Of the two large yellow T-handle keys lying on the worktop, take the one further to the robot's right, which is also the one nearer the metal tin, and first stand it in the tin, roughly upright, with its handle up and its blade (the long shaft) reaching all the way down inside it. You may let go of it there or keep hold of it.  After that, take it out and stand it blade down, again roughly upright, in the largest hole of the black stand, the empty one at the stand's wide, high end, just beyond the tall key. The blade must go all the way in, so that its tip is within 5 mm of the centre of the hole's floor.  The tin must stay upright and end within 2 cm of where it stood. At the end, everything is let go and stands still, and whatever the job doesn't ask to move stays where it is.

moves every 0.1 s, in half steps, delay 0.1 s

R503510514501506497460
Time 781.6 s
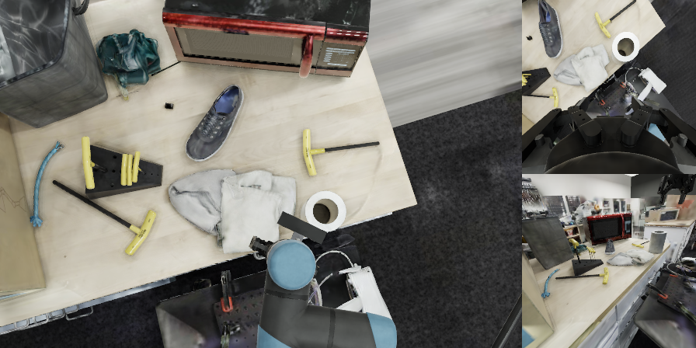C582 R513796247499600503590503457085

R508520527504512495460
R517546564508526489460
R525564587511536482465
R529582610512546480479
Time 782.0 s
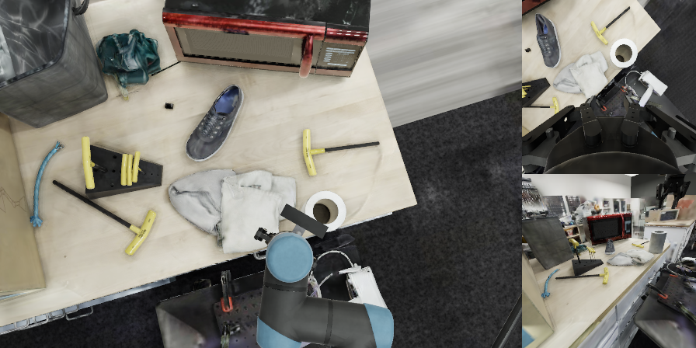C582 R515800254504600507585501447050

R532584610513548479490
R531588613513550479500
R532586610512548477500
R530588611511548478500
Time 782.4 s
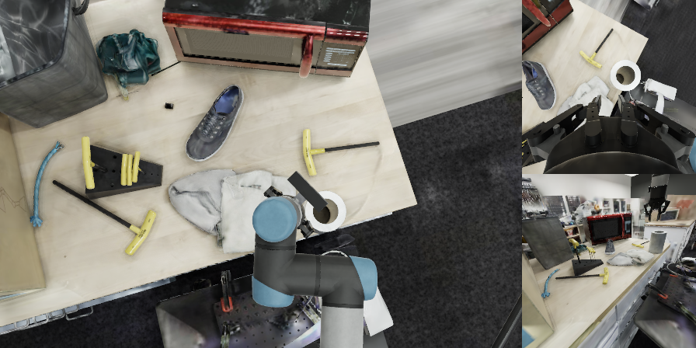C582 R521814275520597512565496424034

R532586610512548480500
R532586610513550479500
R532584610513548479500
R533590601512542480500
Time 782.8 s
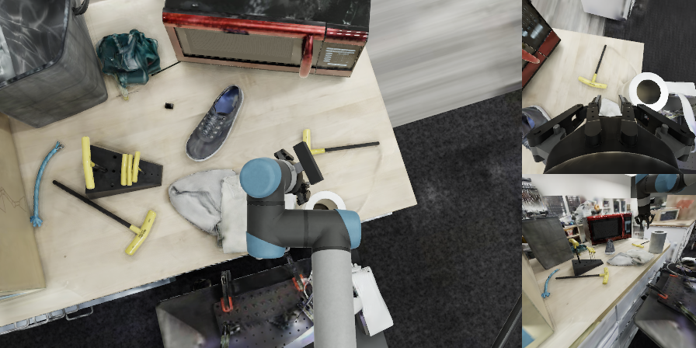C582 R527829296537592511538496408034

R536596590511536482500
R537598566507528487500
R536596553506522490500
R534584529503512496500
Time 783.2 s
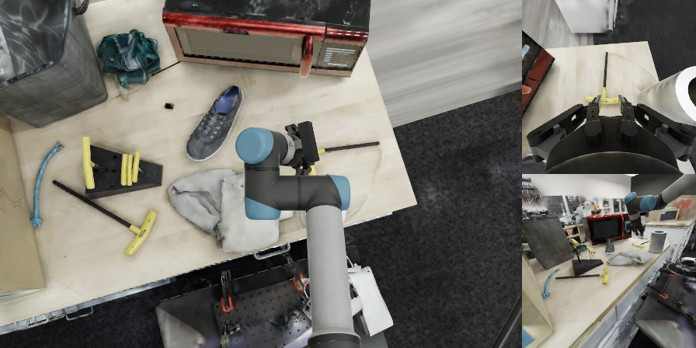C582 R534846311548587508517499401034

R531576515501506497500
R522554502
R515540498
R507520496
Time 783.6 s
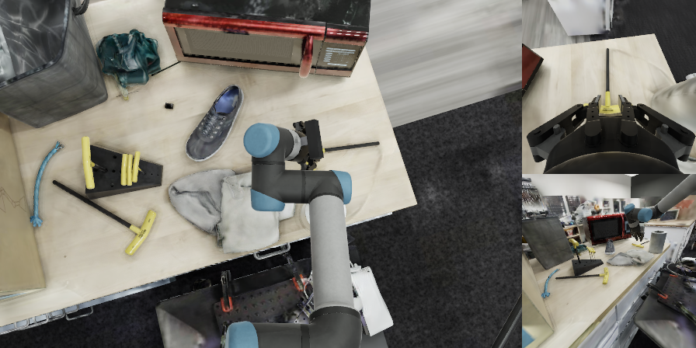C582 R539858314550586507513500401034

R504512495
R501508497
R500506496
R501506497
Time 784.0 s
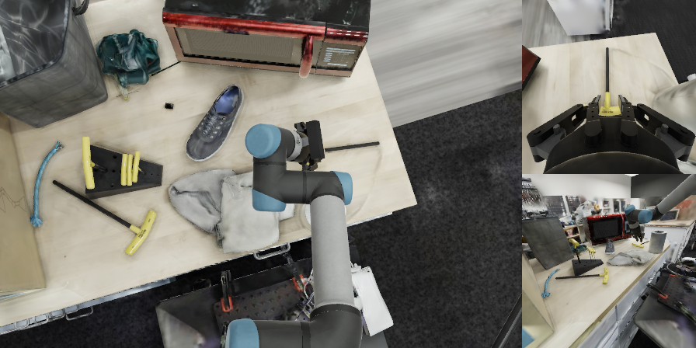C582 R540859314550586506513500401034

hold
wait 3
R503504501
R506506503
R511510508
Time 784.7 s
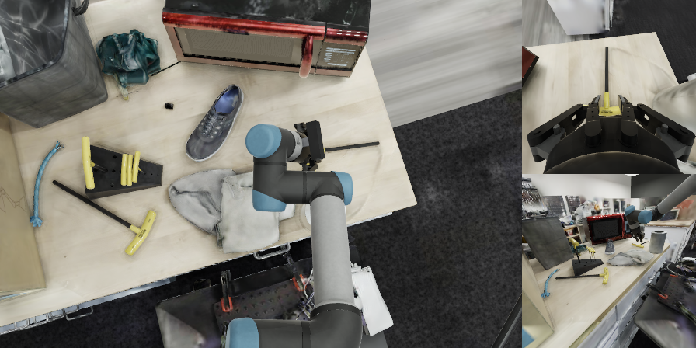C582 R540860314550586506513500401034

R514514508
R515516510
R514514508
R510516506
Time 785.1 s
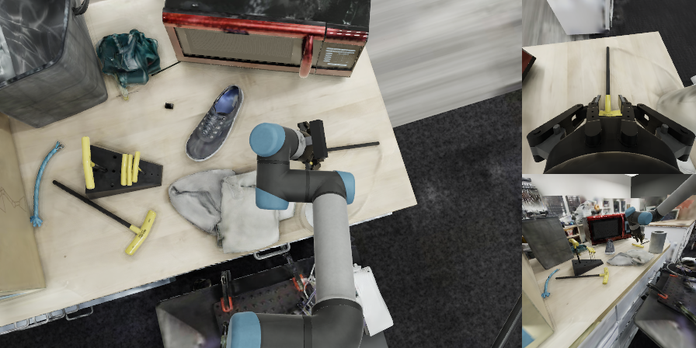C582 R542862315550586506513499401034

R505518504
R501522502
R501524502
R500520500
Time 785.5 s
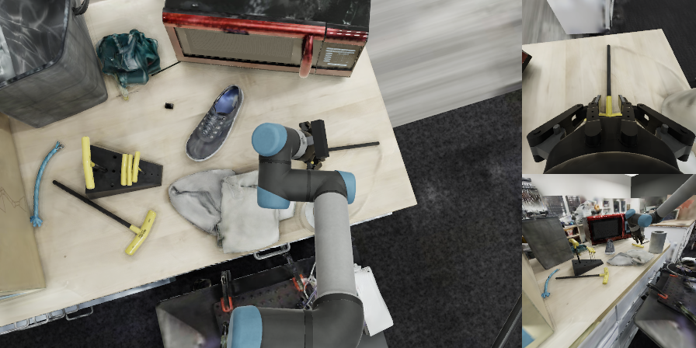C582 R543866316550586506513500401034

R500514500
R500508500
R500506500
R500506500
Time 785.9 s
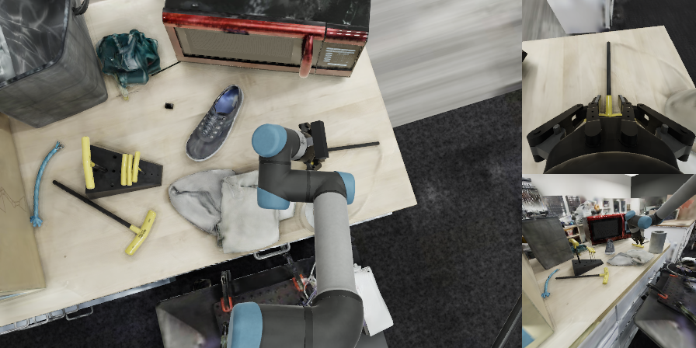C582 R543868316550586506513500401034

R500504500
hold
hold
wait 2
R500500500500498500466
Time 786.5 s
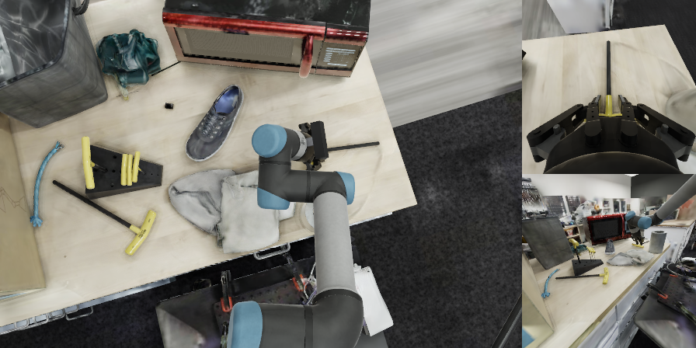C582 R543868316550586506513500401034

R500500500500498500466
R500500500500500500466
R501498502501500502480
R501498502500500500485
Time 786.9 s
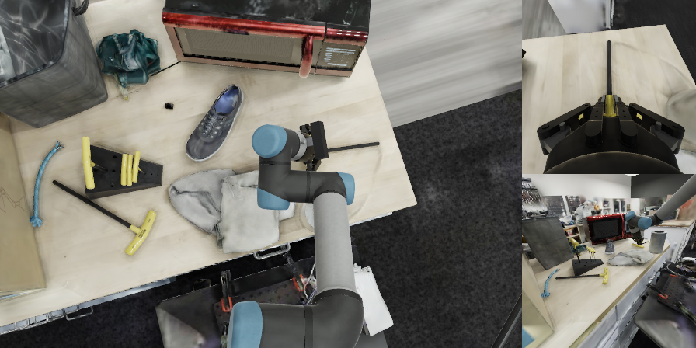C582 R543869316550587506513499401014

R501498502500500500485
R500498500500500500485
hold
hold
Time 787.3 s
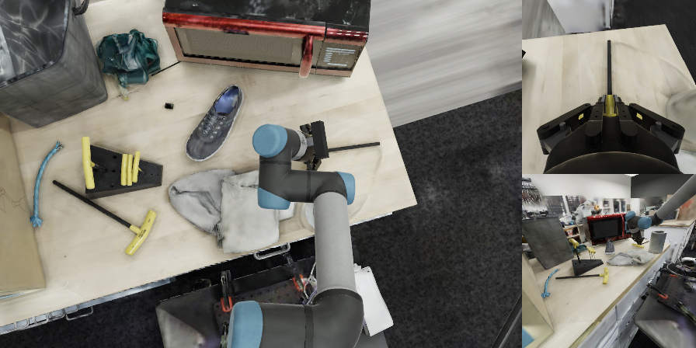C582 R543869316549587506513499401014

hold
hold
R500486500
R500474500
R500438500504504503490
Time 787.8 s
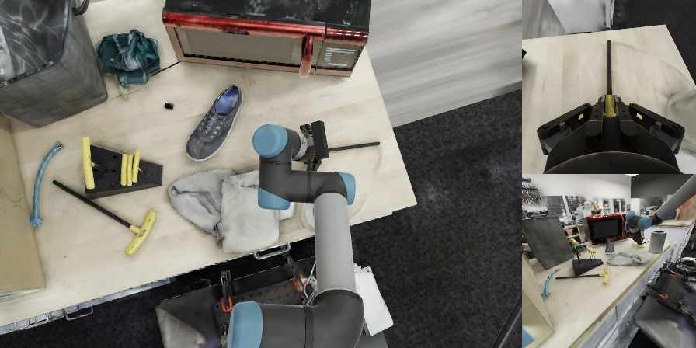C582 R543868316549587506514499401014

R498412501506506506490
R499376498514516517490
R498360497520524528490
R500354484529532539490
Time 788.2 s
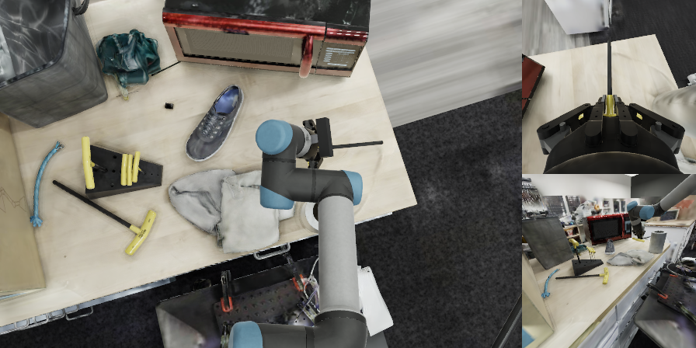C582 R543851315544590508507505400014

R498360476531534542490
R498372460532536544490
R497376454529538543490
R498386444529538543490
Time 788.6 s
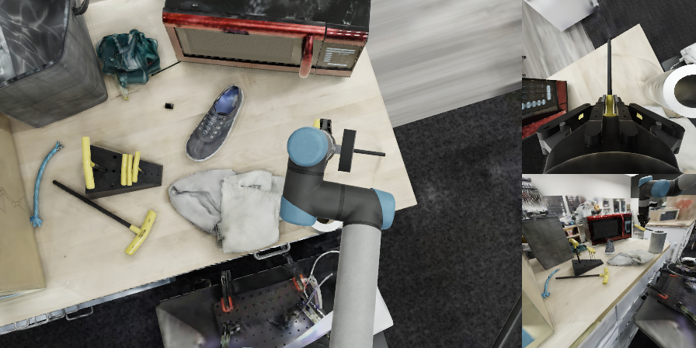C582 R542827310522596518482522404014

R498394439529536543490
R499404432531536542490
R499410429531536542490
R498420428529538543490
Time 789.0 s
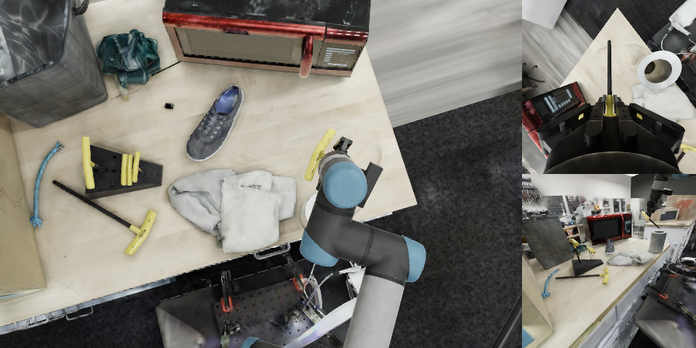C582 R542808299502594533454530416014

R498426428530538545490
R498436430530536545490
R499442432531536542490
R500452438529536543490
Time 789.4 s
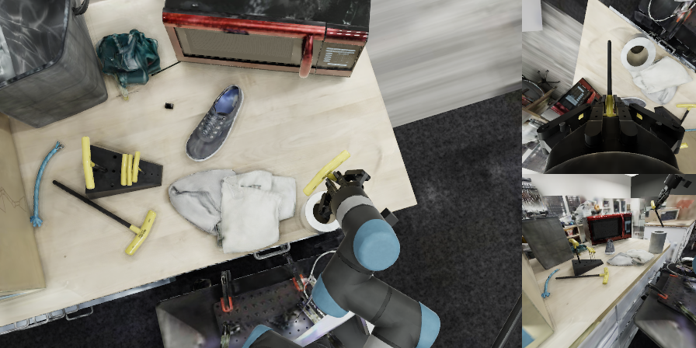C582 R542794287486584552428528436014

R500458443529538543490
R500468454530536545490
R499472462529536543490
R500482475526532538490
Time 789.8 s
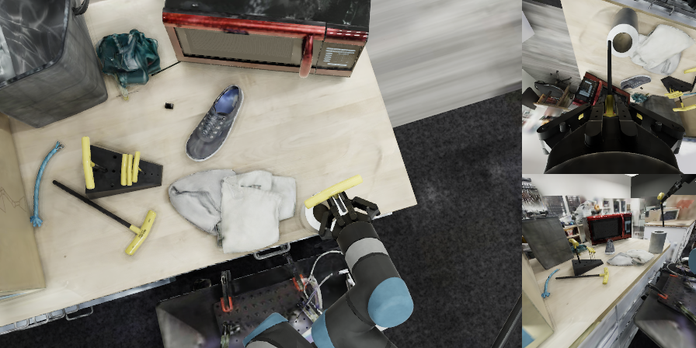C582 R541787277479568570410515459014

R500488484523528533490
R501498493515518523490
R501498497511512515490
R500500500504506507490
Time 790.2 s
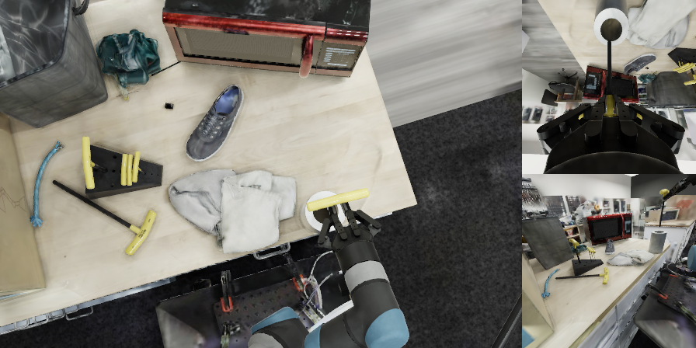C582 R541784274480554582403501475014

hold
hold
hold
R502514495
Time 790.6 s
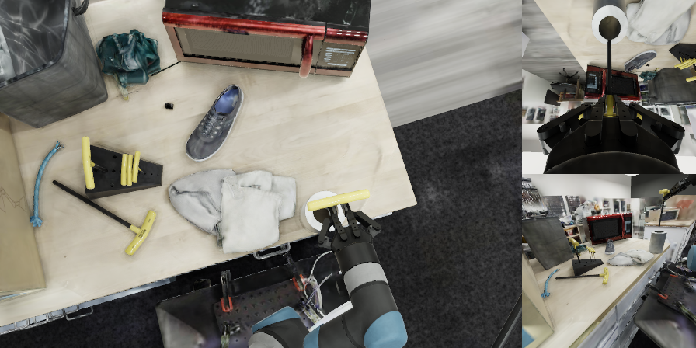C582 R541784274480553583403500477014

R501526490
R504558486503500501490
R501580486
R501602490
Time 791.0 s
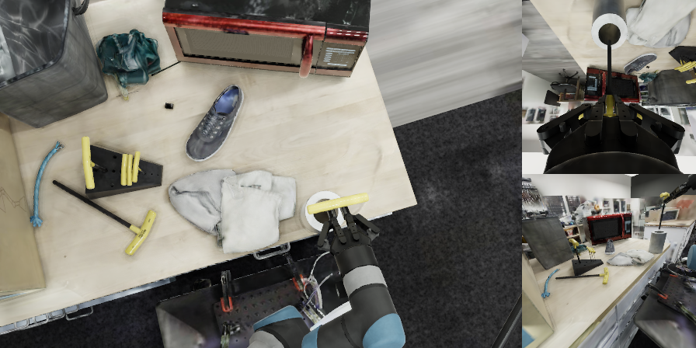C582 R542793272480552583403499477014

R500606496
R500610500
R500608500
R500600500
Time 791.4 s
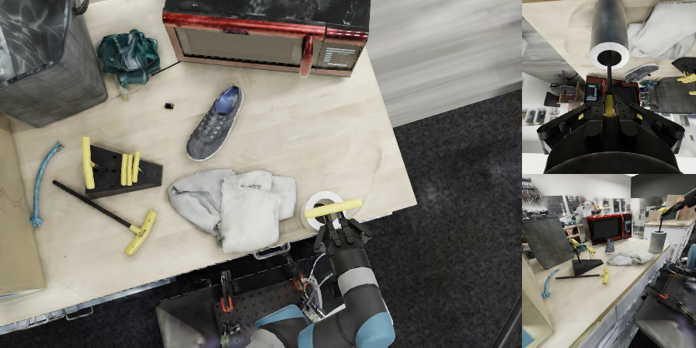C582 R542810271480552583403500477014

R501592502
R501574502
R500562500
R500540500
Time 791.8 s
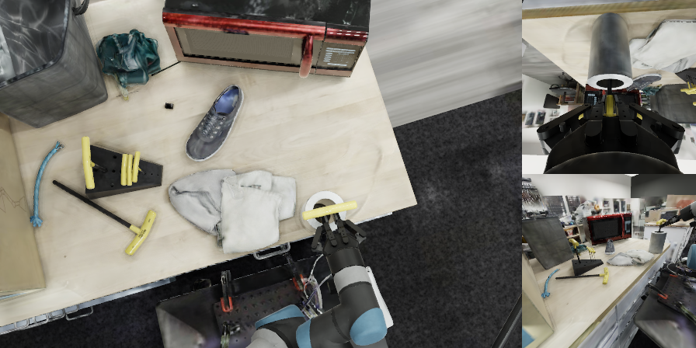C582 R542826271480552583403500477014

R500528500
R500516500
R500514500
R500508500
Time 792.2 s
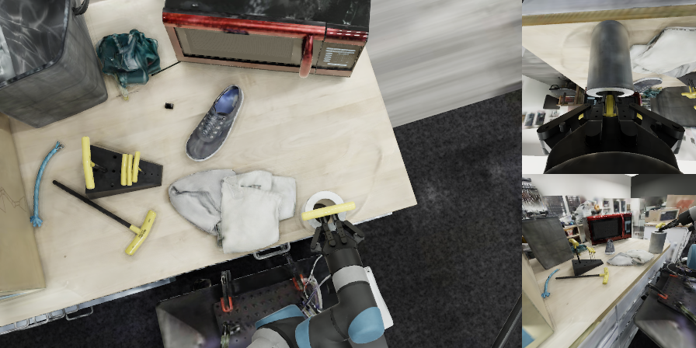C582 R542831271480552583403500477014

R500504500
hold
hold
hold
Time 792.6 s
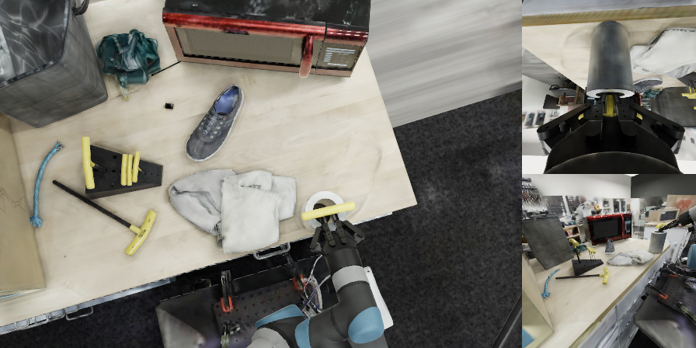C582 R542831271480551583403500477015

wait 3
R500486500
R500468500
R500424500
R500390500
R500360500
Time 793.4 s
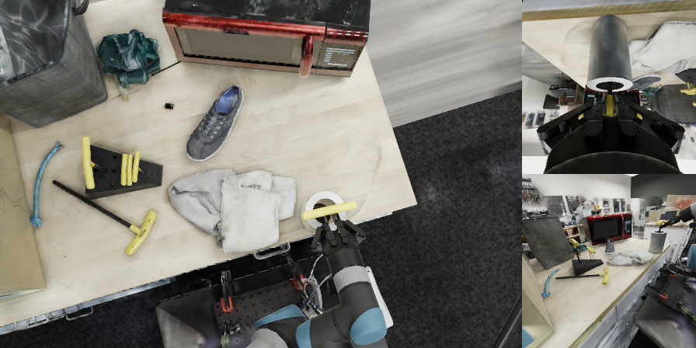C582 R542823271480552583403499477015

R500354500
R498354501
R494356501
R464390502502504499490
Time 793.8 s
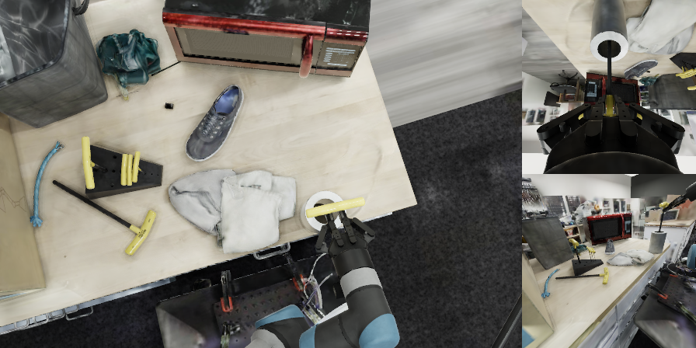C582 R542795271480552583403499477015

R436420501500506500490
R395466501500512500490
R375488501500514500490
R359506501503514501490
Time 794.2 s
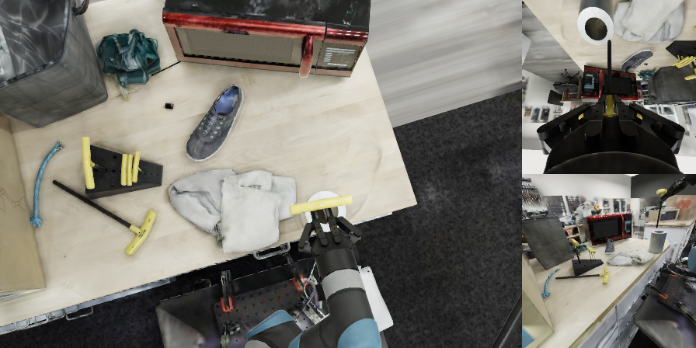C582 R529785272485552584402500482015

R360506503501514502490
R360508503500514500490
R357508502500516500490
R355508503500514500490
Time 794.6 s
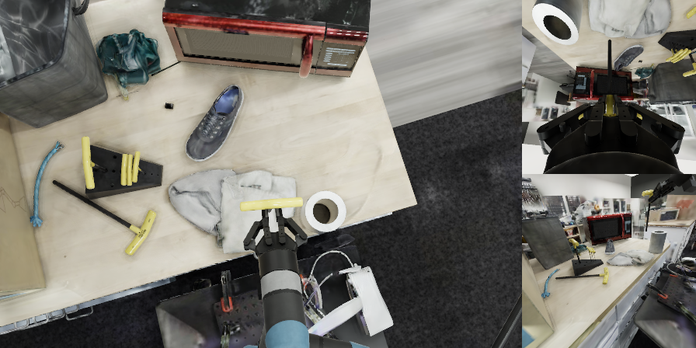C582 R501787272494552585400500493015

R353508504501514502490
R355506503501514502490
R354506501501516502490
R355504503500516500490
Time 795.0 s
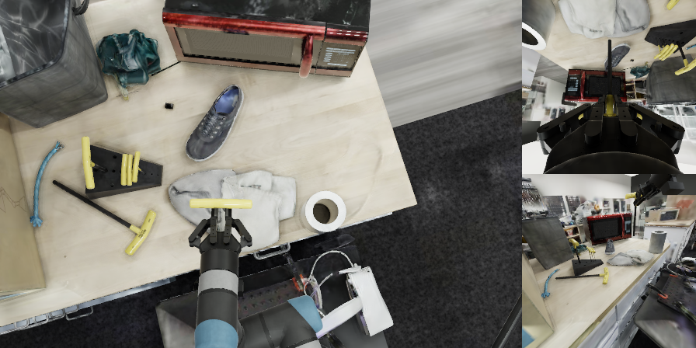C582 R478789272501552586400499501015

R353506504500516500490
R355506503502514499490
R354506501503514501490
R354506501501514502490
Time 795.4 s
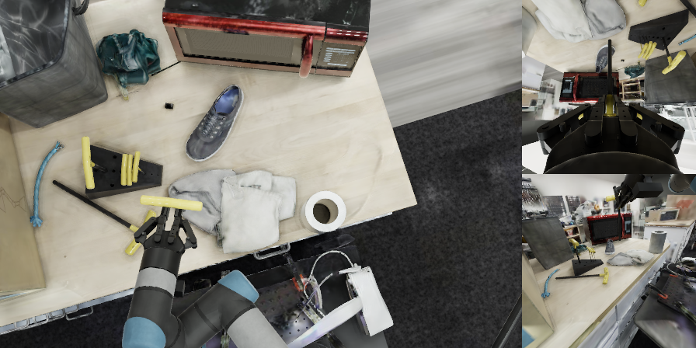C582 R452791273510552585401500511015

R352506502501516502490
R352506502501516502490
R354508501500516500490
R360510503500518500490
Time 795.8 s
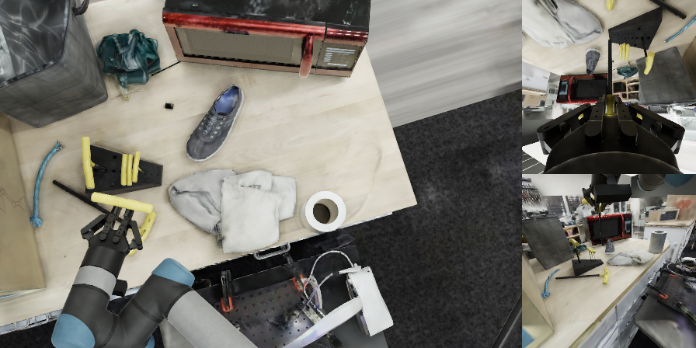C582 R426793273518552584402500521015

R365512504500520500490
R389518510503530501490
R409524514501538502490
R435528518503546501490
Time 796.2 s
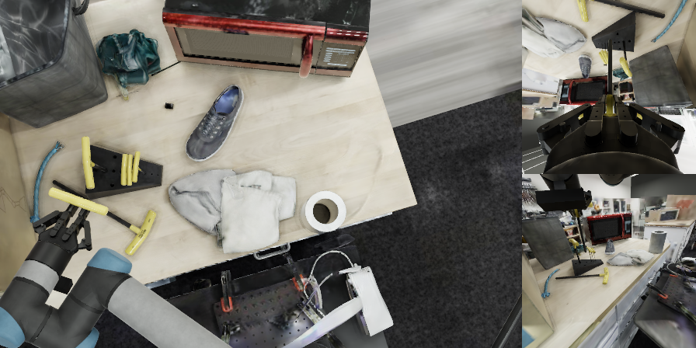C582 R404796275531552580407500536015

R444526520501546502490
R454530524503546501490
R455534525501544502490
R464546538501536502490
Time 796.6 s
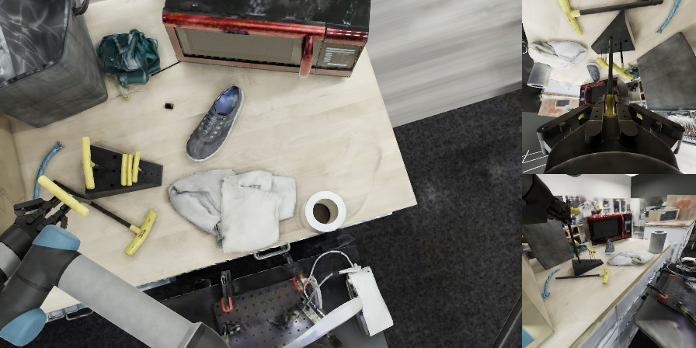C582 R394801279552551568421500561015

R474554551501528502490
R491558558500514500490
R499552556500506500490
R504538539
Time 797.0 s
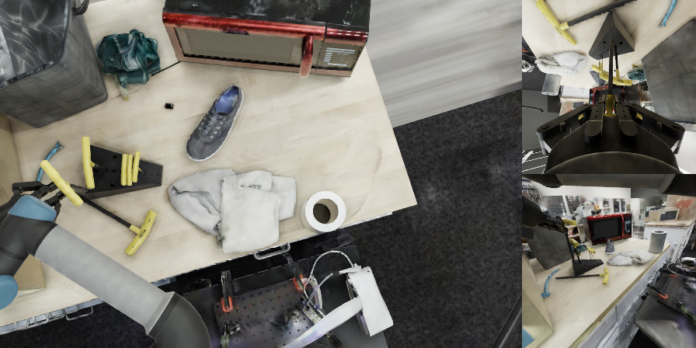C582 R390810287562551559431500573015

R500524530
R500500500
R500500500
R501490486
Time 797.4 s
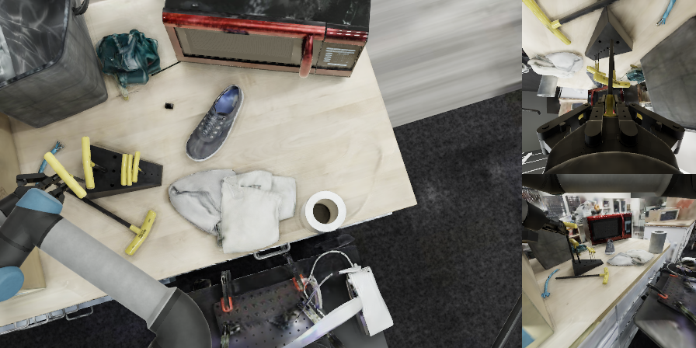C582 R391812291562552559431499573015

R499498489
hold
hold
hold
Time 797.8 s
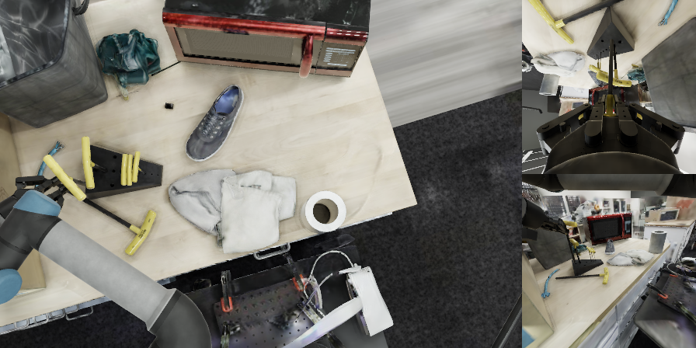C582 R391811289562551559431500573015

hold
R497500502501496502490
R497500504501490502490
R494500510500478500490
R494498515501470497490
R490498519501464497490
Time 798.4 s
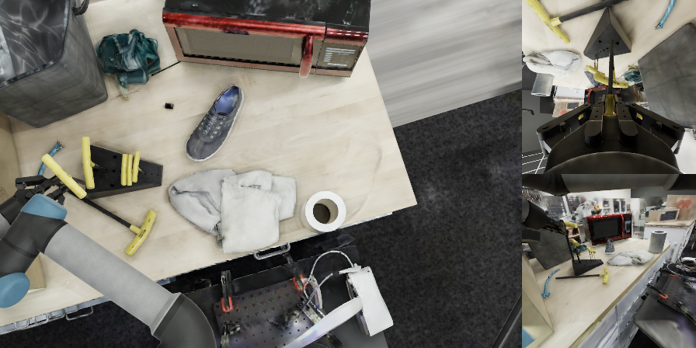C582 R390812291557552564425500567015

R489498522501462497490
R488498527499462498490
R490500531500464496490
R492500527499470498490
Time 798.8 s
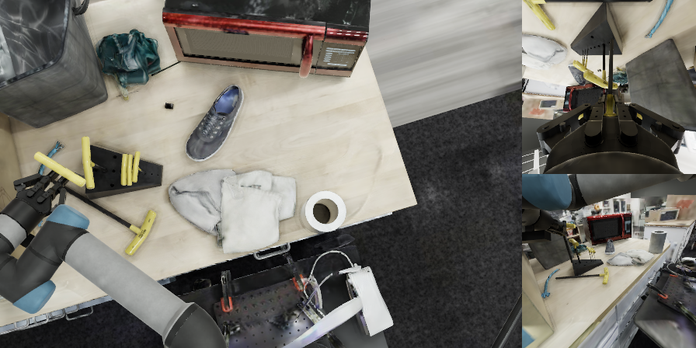C582 R388813295541551576412501547015

R493498524501474497490
R498496517500482500490
R498494513499488498490
R503494505
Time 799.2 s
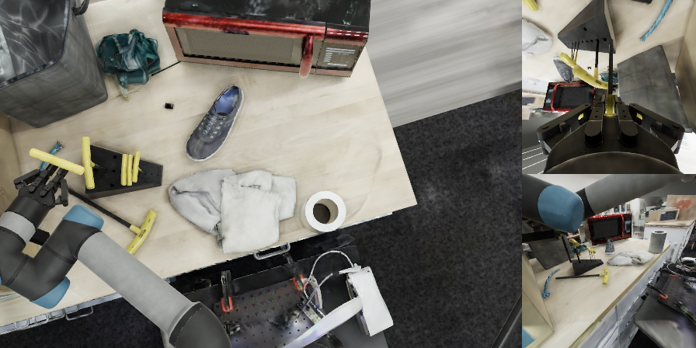C582 R386814299530551581406503533015

R502492503
R504494503
R503494501
R503494501
R503494501
R503494501
hold
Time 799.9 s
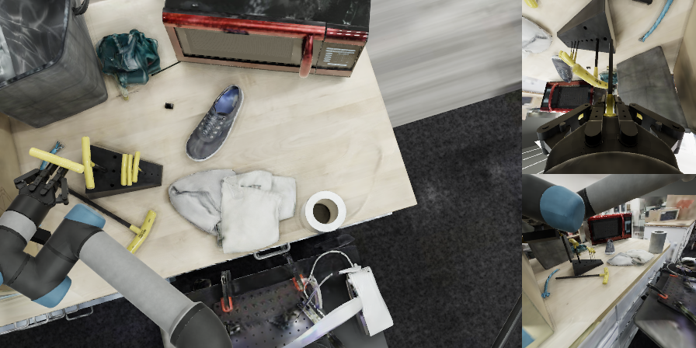C582 R386814299529551581405503532015

hold
hold
hold
R506504503
R512508505
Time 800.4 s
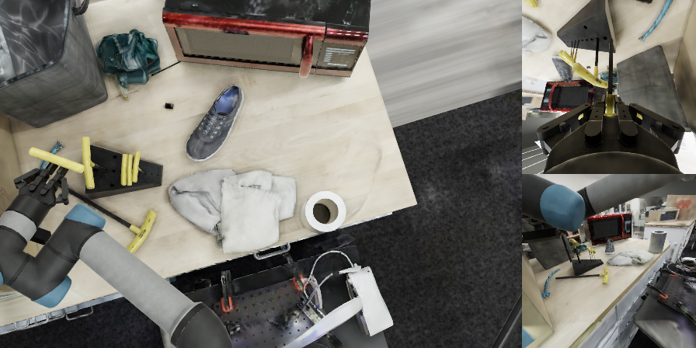C582 R386813300529551581405503532015

R520512507
R524512507
R523514508
R520516507
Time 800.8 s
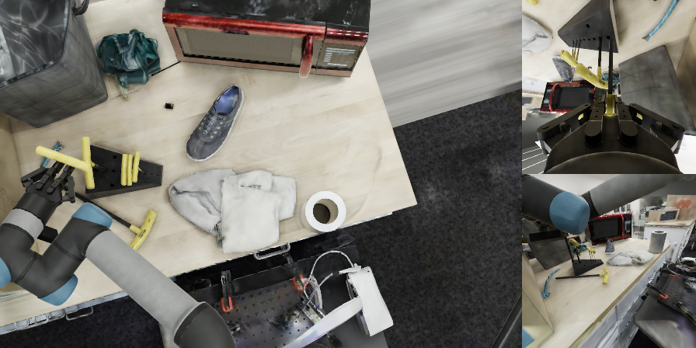C582 R390815301529551581405503532015

R509514504
R505512502
R500506500
R500506500
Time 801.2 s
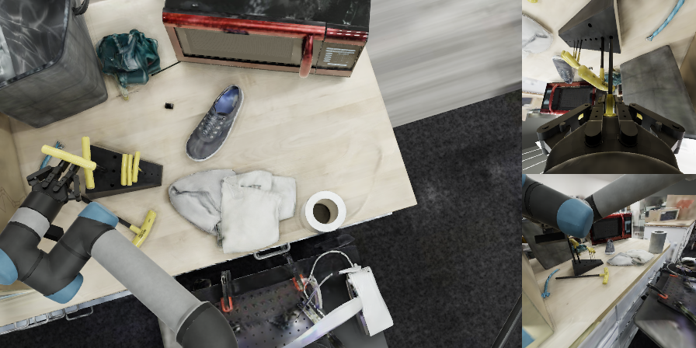C582 R392817301529551581405503532015

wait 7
R500506500
R500510500
R500512500
R500510500
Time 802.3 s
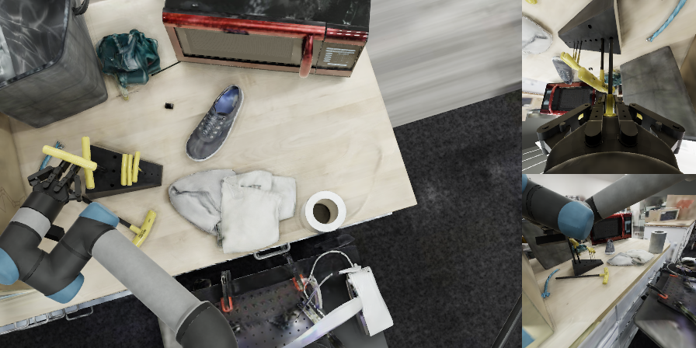C582 R392818301529551581405503532015

R500508500
R500508500
R500508500
R500510500
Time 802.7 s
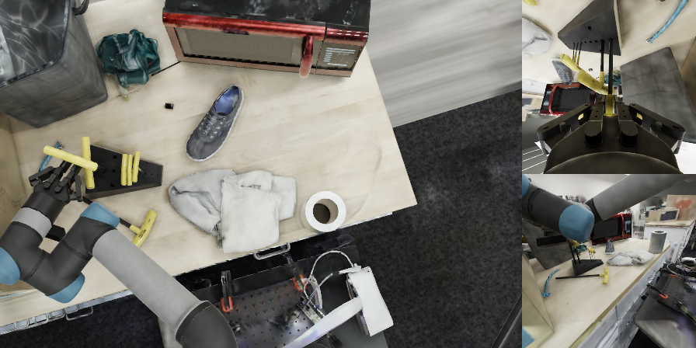C582 R392819301529551581405503532015

R500510500
R500512500
R499514498
R499518498
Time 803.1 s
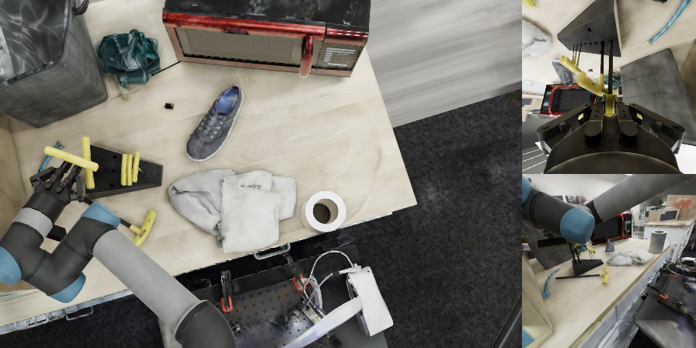C582 R392821301529551581405503532015

R499522498502500499490
R499524498
R499516498
R499514498
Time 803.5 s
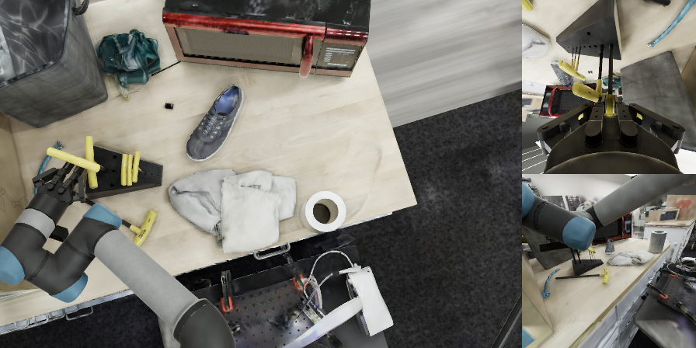C582 R392824301529550581405503532015

R499518498
R499516498
R498514497
R496512497
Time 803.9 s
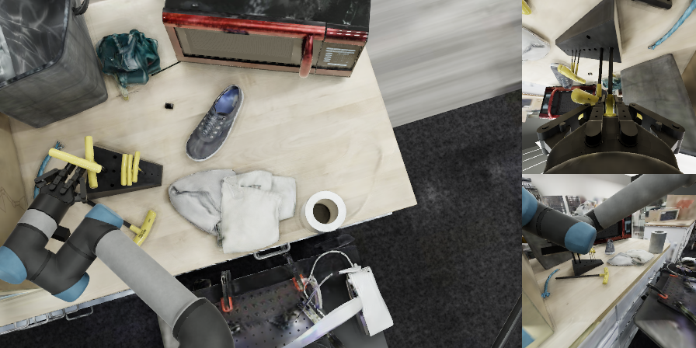C582 R392827301529550581405503532015

R497516499
R499514498
R499510498
R499508498
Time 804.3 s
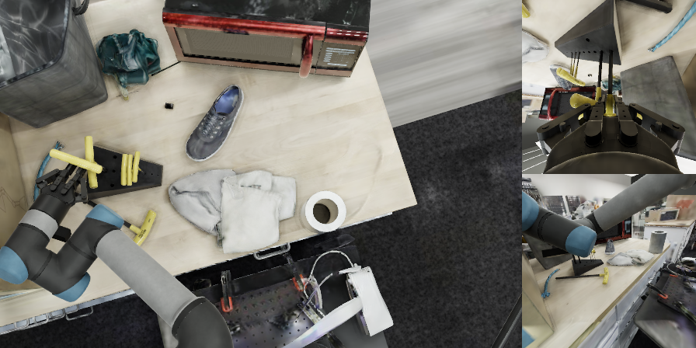C582 R392829301529550581405503532015

R499506498
R499506498
R499506498
R499506498
R499506498
R499506498
R499506498
R499506498
R499506498500500500514
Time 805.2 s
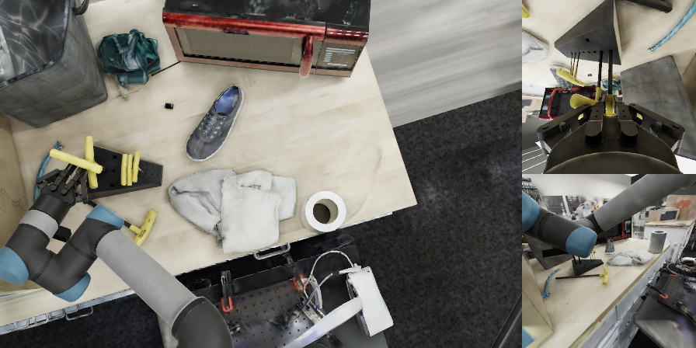C582 R392829301529550582405502532015

R497504499500500500513
R496504497500500500513
R495502498499500498507
R492498490500496500500
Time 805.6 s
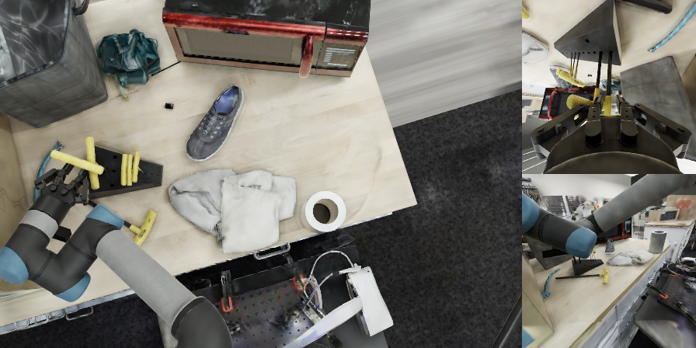C582 R392830301529550582405503532028

R491494484500494500500
R488484466501486502500
R486470455501482502500
R486454442501476502500
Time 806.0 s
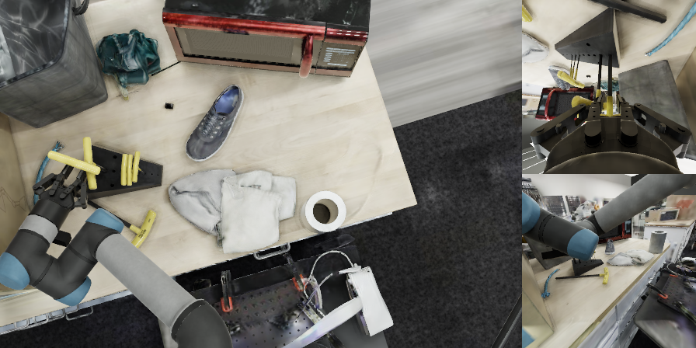C582 R390829298525550583404503527027

R489444440500474500500
R492442445502478499500
R495448455503482501500
R497460470501488502500
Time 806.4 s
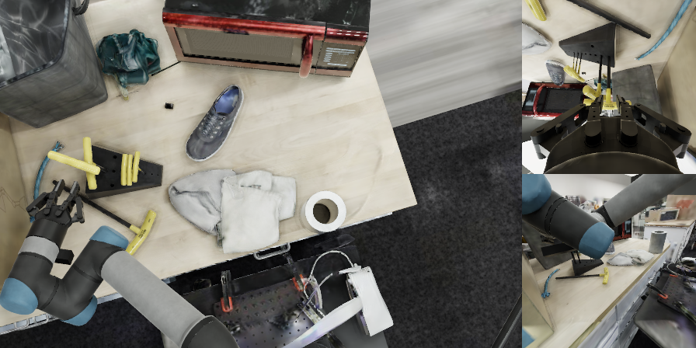C582 R388822288513550585401504513027

R500470479501492502500
R501480490
R502486495
R501490497
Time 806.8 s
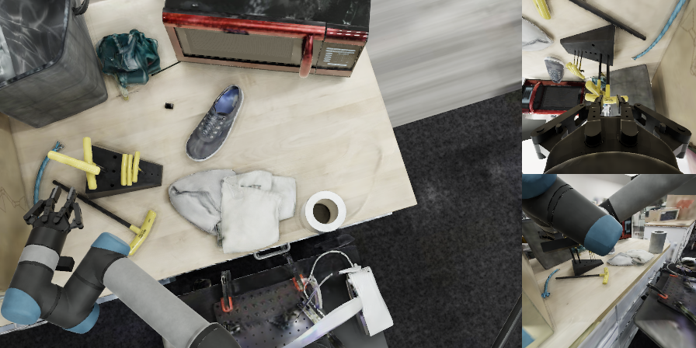C582 R388818285509550586400503509027

R499490498
R499488498
R499492498
R500494500
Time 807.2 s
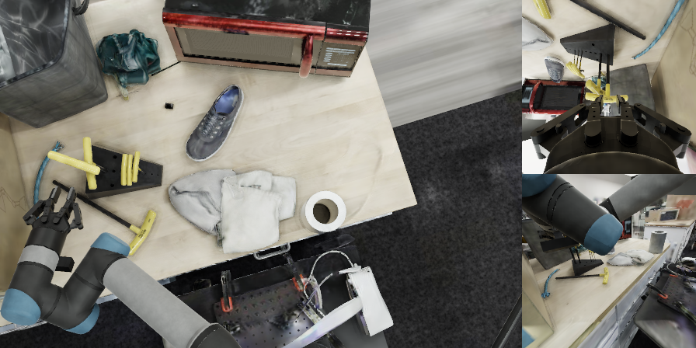C582 R388818284509550586400503509027

hold
hold
hold
hold
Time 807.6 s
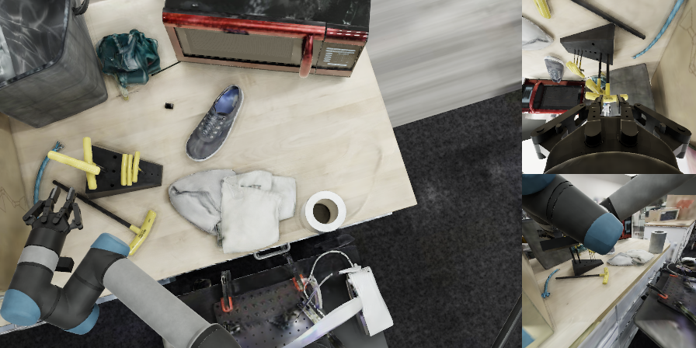C582 R388817284509550586400503509027

hold
hold
hold
hold
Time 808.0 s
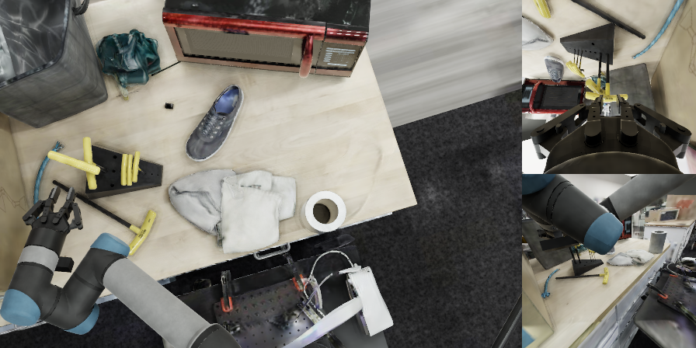C582 R388817284509550586400503509027

hold
hold
hold
hold
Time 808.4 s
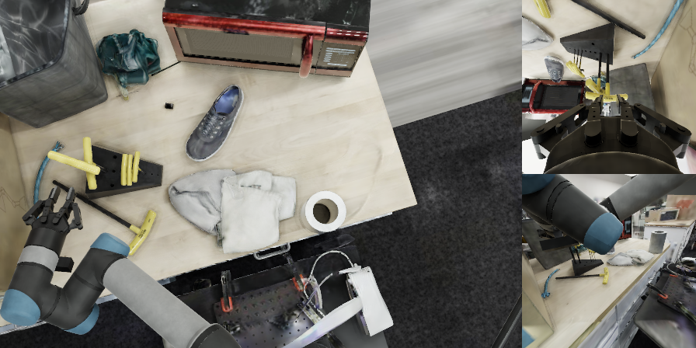C582 R388817284509550586400503509027

done
